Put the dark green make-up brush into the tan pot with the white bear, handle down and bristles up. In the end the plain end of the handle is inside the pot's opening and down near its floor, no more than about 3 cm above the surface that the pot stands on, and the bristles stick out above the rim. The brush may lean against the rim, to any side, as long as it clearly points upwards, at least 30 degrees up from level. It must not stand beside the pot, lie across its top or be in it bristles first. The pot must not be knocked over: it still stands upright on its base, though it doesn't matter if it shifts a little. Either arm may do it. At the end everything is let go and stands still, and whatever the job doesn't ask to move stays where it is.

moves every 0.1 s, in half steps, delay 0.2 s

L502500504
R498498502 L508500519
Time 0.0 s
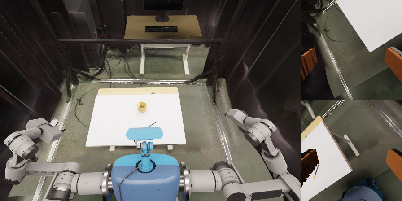C556 R609710363500583556578534448068 L363708353500583556581533452068

R498498502 L516498540498498504500
L524502561496498504500
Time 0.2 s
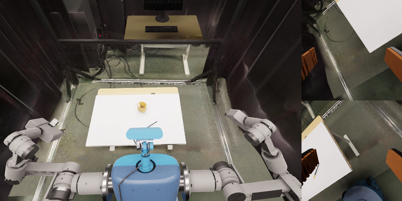C556 R609710363501583555578534448068 L363708353500582557581533452068

L536508578496500504500
L550518596495500506500
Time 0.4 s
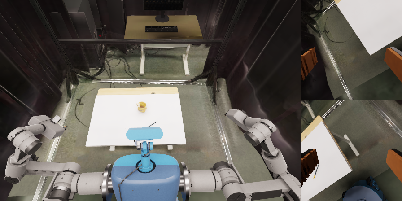C556 R609710363501583555578534448068 L365707359500583556581532452068

L565534609493502505500
L582554619493508505500
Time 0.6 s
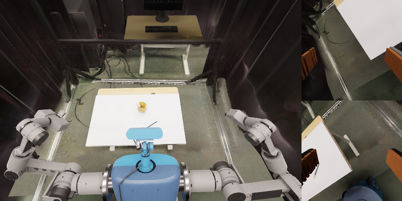C556 R609710363501583555578534448068 L370708369500584555581532451068

L602576623494510503500
L622602619494512501500
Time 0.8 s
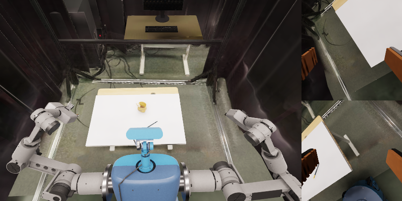C556 R609710363501583555578534448068 L377712381500585553580532450068

L640626607492518501500
L658646589490520497500
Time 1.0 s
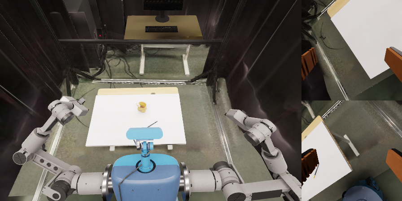C556 R609710363501583555578534448068 L388721395501586552578531446068

L672662564491522493500
L683668535491524491500
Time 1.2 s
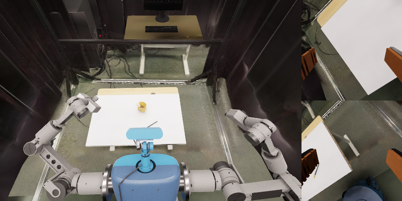C556 R609710363501583555578534448068 L404735407506587549575529441068

L686668505489522487500
L685660479490522485500
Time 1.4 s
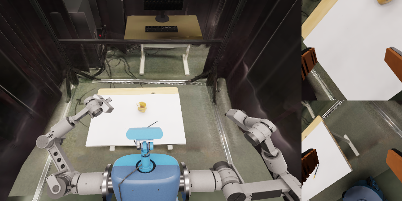C556 R609710363501583555578534448068 L422752414512588546571524434068

L677644456490522483500
L665624441490520483500
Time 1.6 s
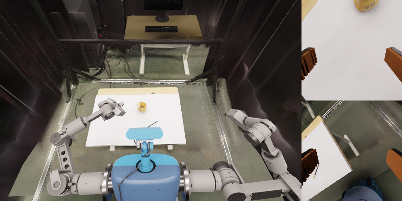C556 R609710363501583555578534448068 L442769415521589541567518428068

L646602433490516483500
L619576434491512485500
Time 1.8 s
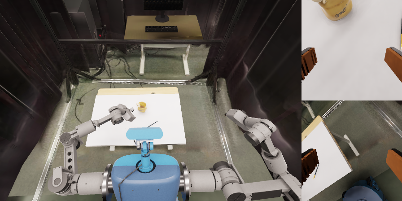C556 R609710363501583555578534448068 L460784410530588536562511423068

L588552447495510489500
L552528465497506494500
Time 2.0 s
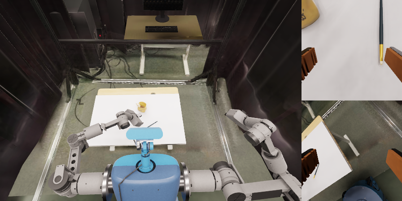C556 R609710363500583556578534448068 L474794404537587532559504419068

L522512480
L511504489
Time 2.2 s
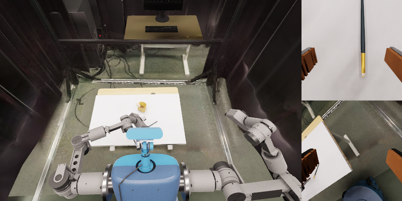C556 R609710363500583556578534448068 L481799400541587529557501418068

L507500493
L507500493
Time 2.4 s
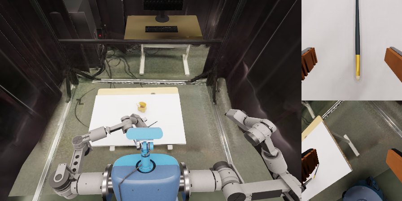C556 R609710363500583556578534448068 L482800399541586529557500418068

L507502493
L507502493
L505500494
L502500496
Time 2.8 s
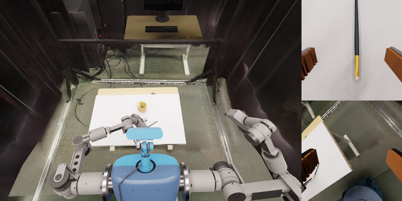C556 R609710363500583556578534448068 L483800399541586529557500418068

hold
hold
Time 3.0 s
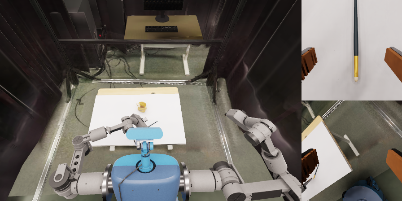C556 R609710363500583556578534448068 L483800399542586529557500418068

L502512496500500500495
L503524494500502500495
L501524494500502500492
L501524494500500500492
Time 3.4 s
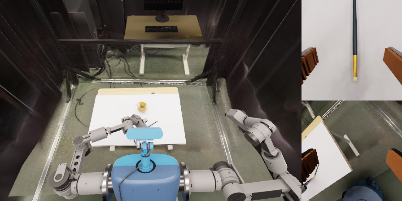C556 R609710363500583556578534448068 L483801398541586528556500417065

L500526496500500500492
L500524496500500500492
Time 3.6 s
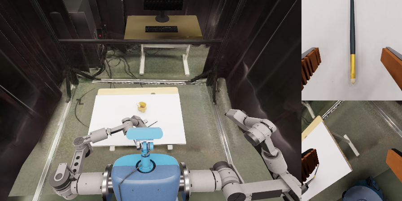C556 R609710363500583556578534448068 L483804398542586528556500417059

L500522496500500500492
L500524496500500500492
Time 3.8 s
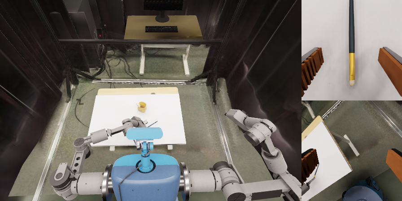C556 R609710363500583556578534448068 L483807397542586528556500417054

L500520498500500500492
L500512500500500500492
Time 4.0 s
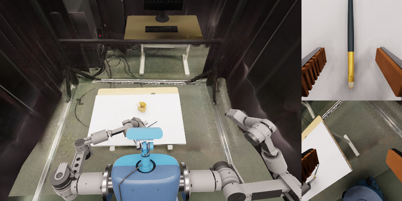C556 R609710363500583556578534448068 L483809397542586528556500417049

L502508500500500500492
L500506500500500500492
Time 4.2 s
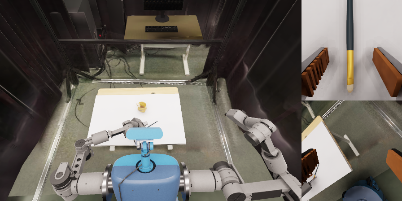C556 R609710363500583556578534448068 L483811397542586528556500417042

L500502498500500500492
L498502500500500500492
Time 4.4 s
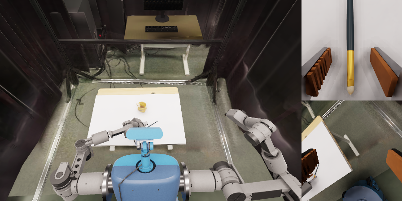C556 R609710363500583556578534448068 L483812397541586528556501417037

L498498500500500500492
L498498500500500500492
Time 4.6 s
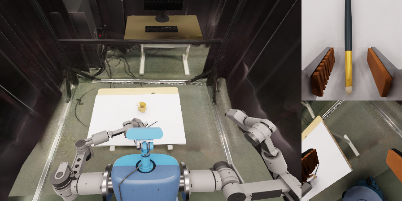C556 R609710363500583556578534448068 L484812396542586528555501417031

L500500500500500500492
L500500500500500500492
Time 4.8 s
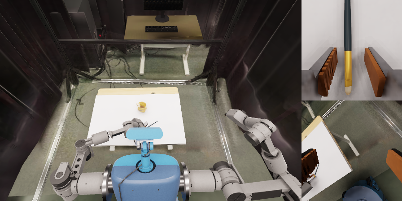C556 R609710363500583556578534448068 L484812396542586528555500417027

L500500500500500500492
L500500500500500500492
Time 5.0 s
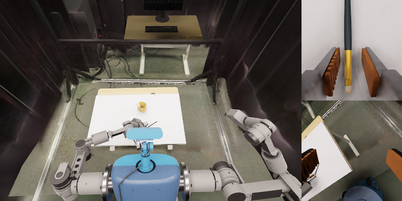C556 R609710363500583556578534448068 L484812396542586528555500417021

L500500500500500500493
L500500500500500500495
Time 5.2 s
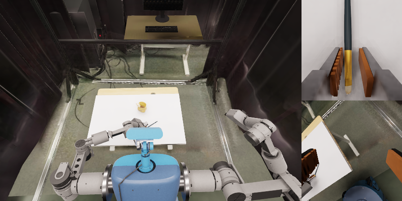C556 R609710363500583556578534448068 L484812396542586528555500417014

L500500500500500500495
L500500500500500500495
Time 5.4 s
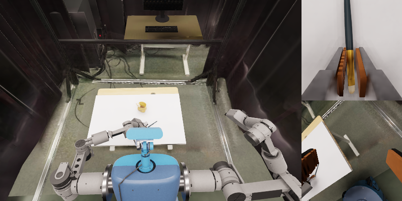C556 R609710363500583556578534448068 L484812396542586528555500417009

L500500500500500500495
L500500500500500500495
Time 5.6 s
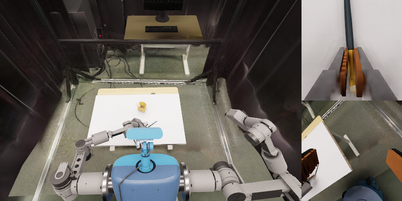C556 R609710363500583556578534448068 L484812396542586528555500417006

L500500500500500500495
L500490500500500500506
L500480500
L500474500
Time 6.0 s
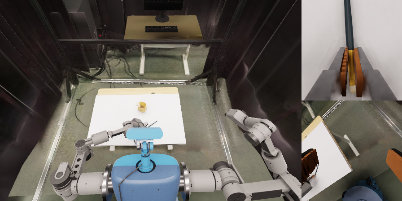C556 R609710363500583556578534448068 L484811396542586528555500417006

L498472500
L500472502
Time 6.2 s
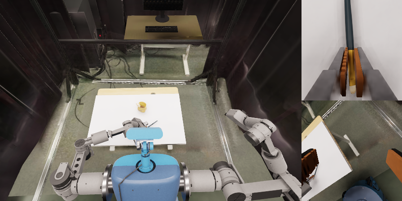C556 R609710363500583556578534448068 L484809396542586528555500417006

L500474502
L500484500
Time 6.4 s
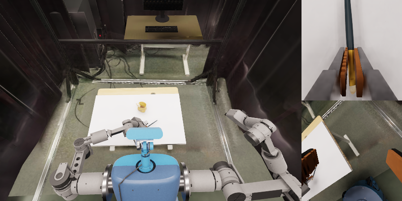C556 R609710363500583556578534448068 L484807396542586528555500417006

L500482500
L500474500
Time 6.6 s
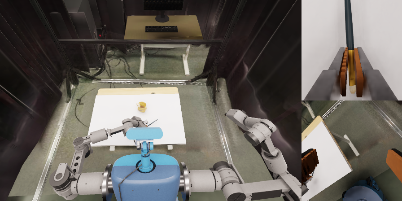C556 R609710363500583556578534448068 L484804396542586528555500417006

L498472500
L500474500
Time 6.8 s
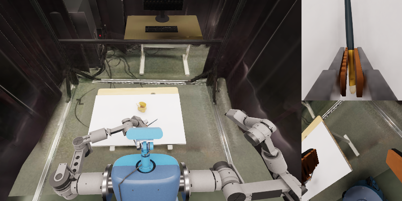C556 R609710363500583556578534448068 L484801396542586528555500417006

L500474502
L500480502
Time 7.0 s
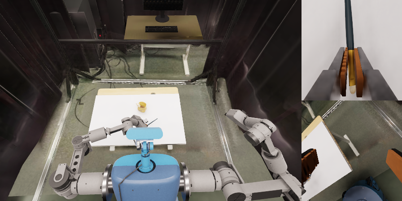C556 R609710363500583556578534448068 L484799396542586528555500417006

L500480500
L500474500
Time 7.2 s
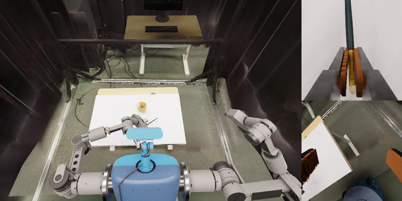C556 R609710363500583556578534448068 L484796396542586528555500417006

L500472500
L500472500
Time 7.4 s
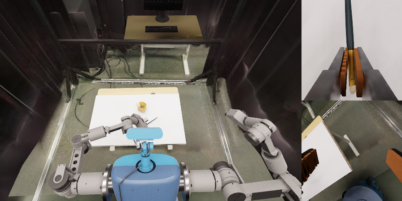C556 R609710363500583556578534448068 L484794396542586528555500417006

L498472502
L498478502
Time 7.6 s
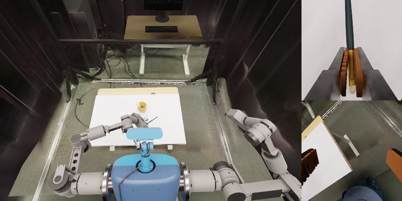C556 R609710363500583556578534448068 L484790396542586528555500417006

L500490500
hold
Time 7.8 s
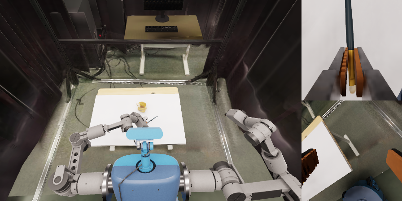C556 R609710363500583556578534448068 L484787396542586528555500417006

hold
hold
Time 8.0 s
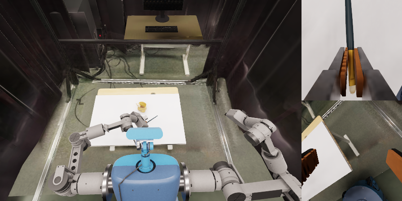C556 R609710363500583556578534448068 L484787396542586528555500417006

L500500500498498500500
L500500502494492495500
L502500504489484491500
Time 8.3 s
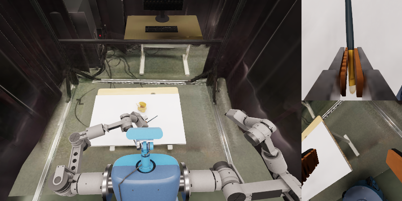C556 R609710363500583556578534448068 L484787396542586528555500417006

L499500506483476486500
L501496508478468484500
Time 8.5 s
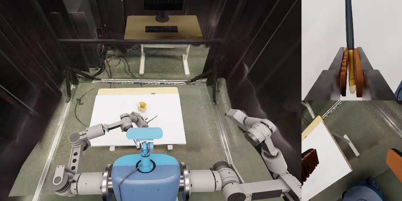C556 R609710363500583556578534448068 L484787396543586527557498418006

L501494514474462479500
L502492516470458477500
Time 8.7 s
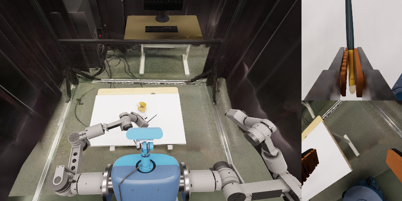C556 R609710363500583556578534448068 L484787397545586525567487427006

L500490518466454474500
L502486520465450472500
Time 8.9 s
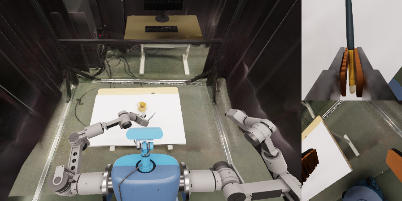C556 R609710363500583556578534448068 L484786398549584523575473440006

L499482526461446470500
L499478530459444468500
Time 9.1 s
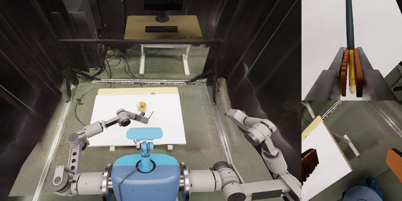C556 R609710363500583556578534448068 L485785400553582522581458459006

L498474536457444467500
L496470538455444467500
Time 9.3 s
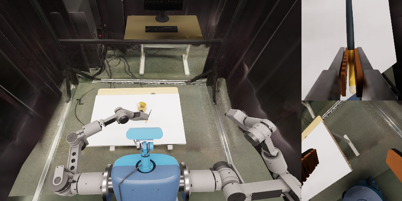C556 R609710363500583556578534448068 L485783402557580521582447478006

L496468540455446465500
L493466544457448465500
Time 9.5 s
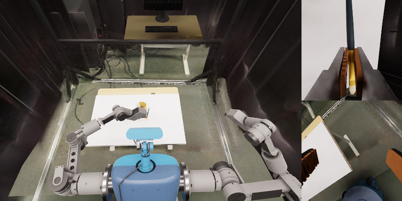C556 R609710363500583556578534448068 L484779407563574521574434513006

L489464545457448465500
L487464545459452468500
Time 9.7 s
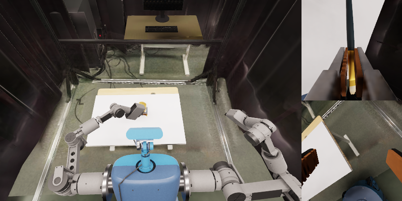C556 R609710363500583556578534448068 L484776411569569523559429539006

L486466543463456470500
L486468541467460470500
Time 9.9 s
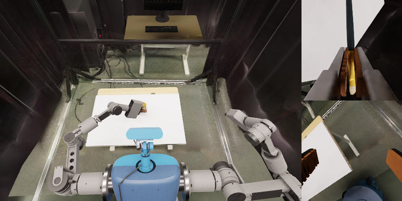C556 R609710363500583556578534448068 L483773415572565525544430556006

L486470539471466473500
L487474533474472475500
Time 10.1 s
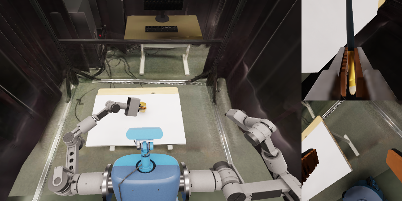C556 R609710363500583556578534448068 L481768421575559529520437575006

L487478527478478480500
L490484519485484486500
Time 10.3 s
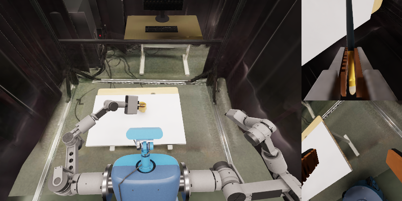C556 R609710363500583556578534448068 L480765425577555532504445583006

L495490512493492493500
L497496506
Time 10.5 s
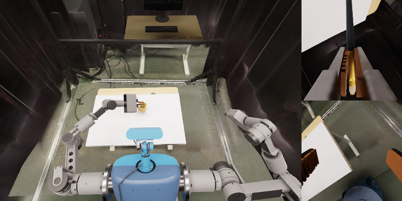C556 R609710363500583556578534448068 L478763427578552535494451587006

hold
hold
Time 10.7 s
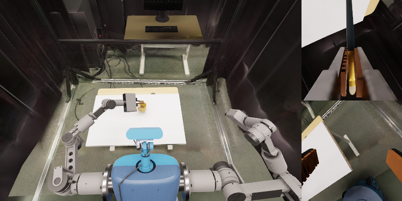C556 R609710363500583556578534448068 L477762429578551536491453588006

hold
hold
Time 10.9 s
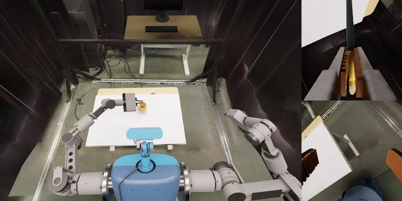C556 R609710363500583556578534448068 L477762429578551536490453588006

L500510504
L499538514
L498568520
L496586520
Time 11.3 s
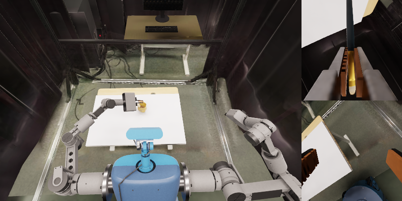C556 R609710363500583556578534448068 L477762430578551536490452587006

L496590516
L497578510
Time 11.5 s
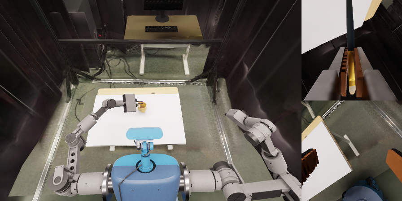C556 R609710363500583556578534448068 L476772433578551536491452587006

L500550504
L502518500
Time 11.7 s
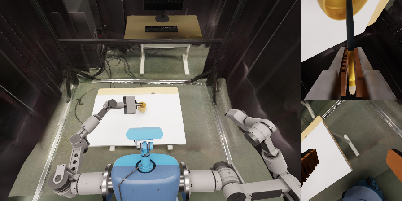C556 R609710363500583556578534448068 L475779435578551536491452587006

hold
hold
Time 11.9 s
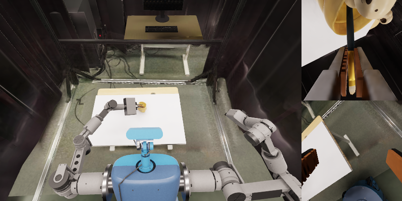C556 R609710363500583556578534448068 L475786435578551536490453588006

hold
hold
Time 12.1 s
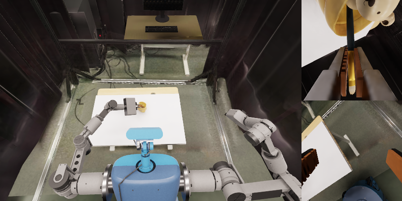C556 R609710363500583556578534448068 L475786435578551536490453588006

L500500500500498500532
L500500500500498500532
L502500498500502500510
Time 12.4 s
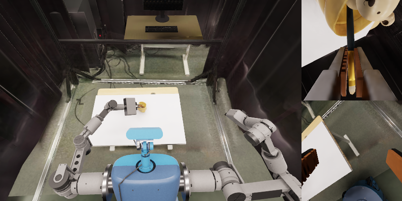C556 R609710363500583556578534448068 L475786435578551536490453588006

hold
L496500502
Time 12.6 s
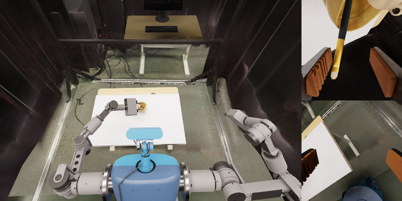C556 R609710363500583556578534448068 L476786434578551536490453588037

hold
L494490497500500500506
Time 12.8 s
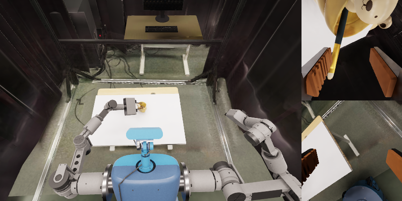C556 R609710363500583556578534448068 L475786435578551536490453588037

L488480495500500500506
L482478496
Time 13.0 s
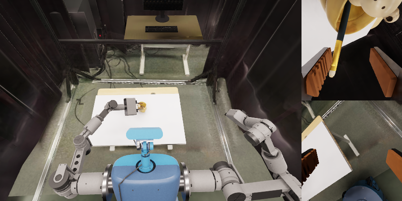C556 R609710363500583556578534448068 L475786434578551535491453588040

L483480494500500500511
L484478494500500500511
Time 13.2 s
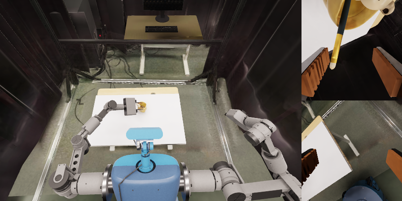C556 R609710363500583556578534448068 L474784433578551535491453588043

L484478494
L483478494
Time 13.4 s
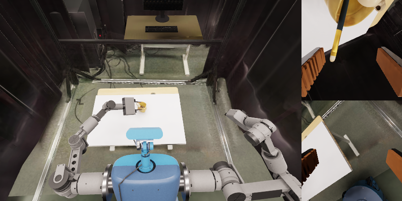C556 R609710363500583556578534448068 L473781433578551535490454588053

L483478494
L490486497
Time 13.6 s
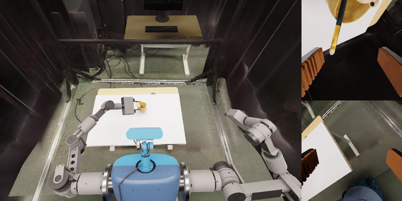C556 R609710363500583556578534448068 L471779432578551535490454588054

L490486497500500500514
L486480495500500500514
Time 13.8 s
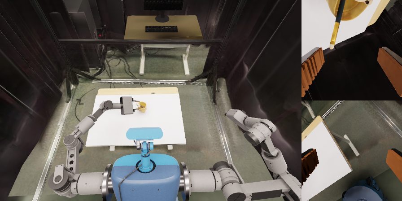C556 R609710363500583556578534448068 L470777431578551535490454588054

L483478494
L484478494
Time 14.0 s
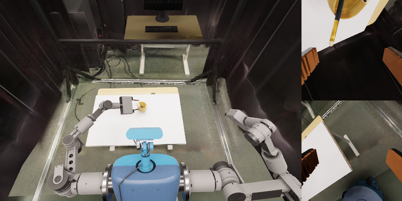C556 R609710363500583556578534448068 L469776431579551535490454588065

L484478494
L485478492
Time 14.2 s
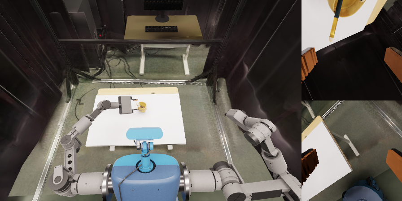C556 R609710363500583556578534448068 L467772430578551536490453588068

L486482495
L492492499
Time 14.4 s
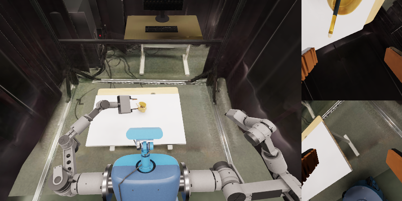C556 R609710363500583556578534448068 L466771430578551536490453588068

hold
hold
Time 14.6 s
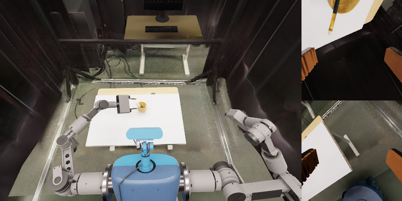C556 R609710363500583556578534448068 L464768429578551536490453588068

hold
hold
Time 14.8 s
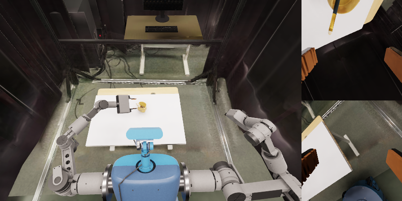C556 R609710363500583556578534448068 L464768429578551536490453588068

hold
hold
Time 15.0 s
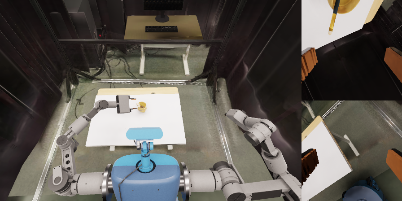C556 R609710363500583556578534448068 L464768429578551536490453588068

hold
hold
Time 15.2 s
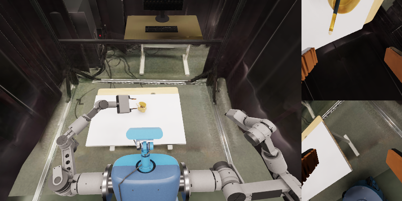C556 R609710363500583556578534448068 L464768429578551536490453588068

hold
hold
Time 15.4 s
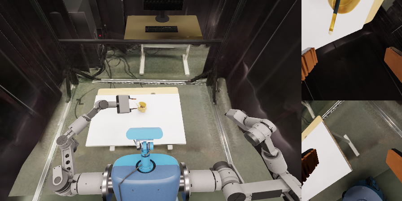C556 R609710363500583556578534448068 L464768429578551536490453588068

hold
hold
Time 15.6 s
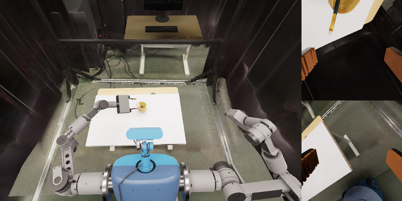C556 R609710363500583556578534448068 L464768429578551536490453588068

hold
hold
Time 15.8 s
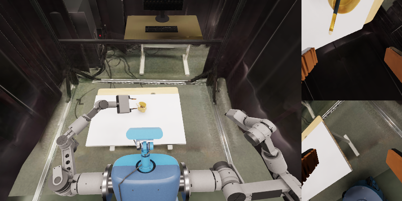C556 R609710363500583556578534448068 L464768429578551536490453588068

done
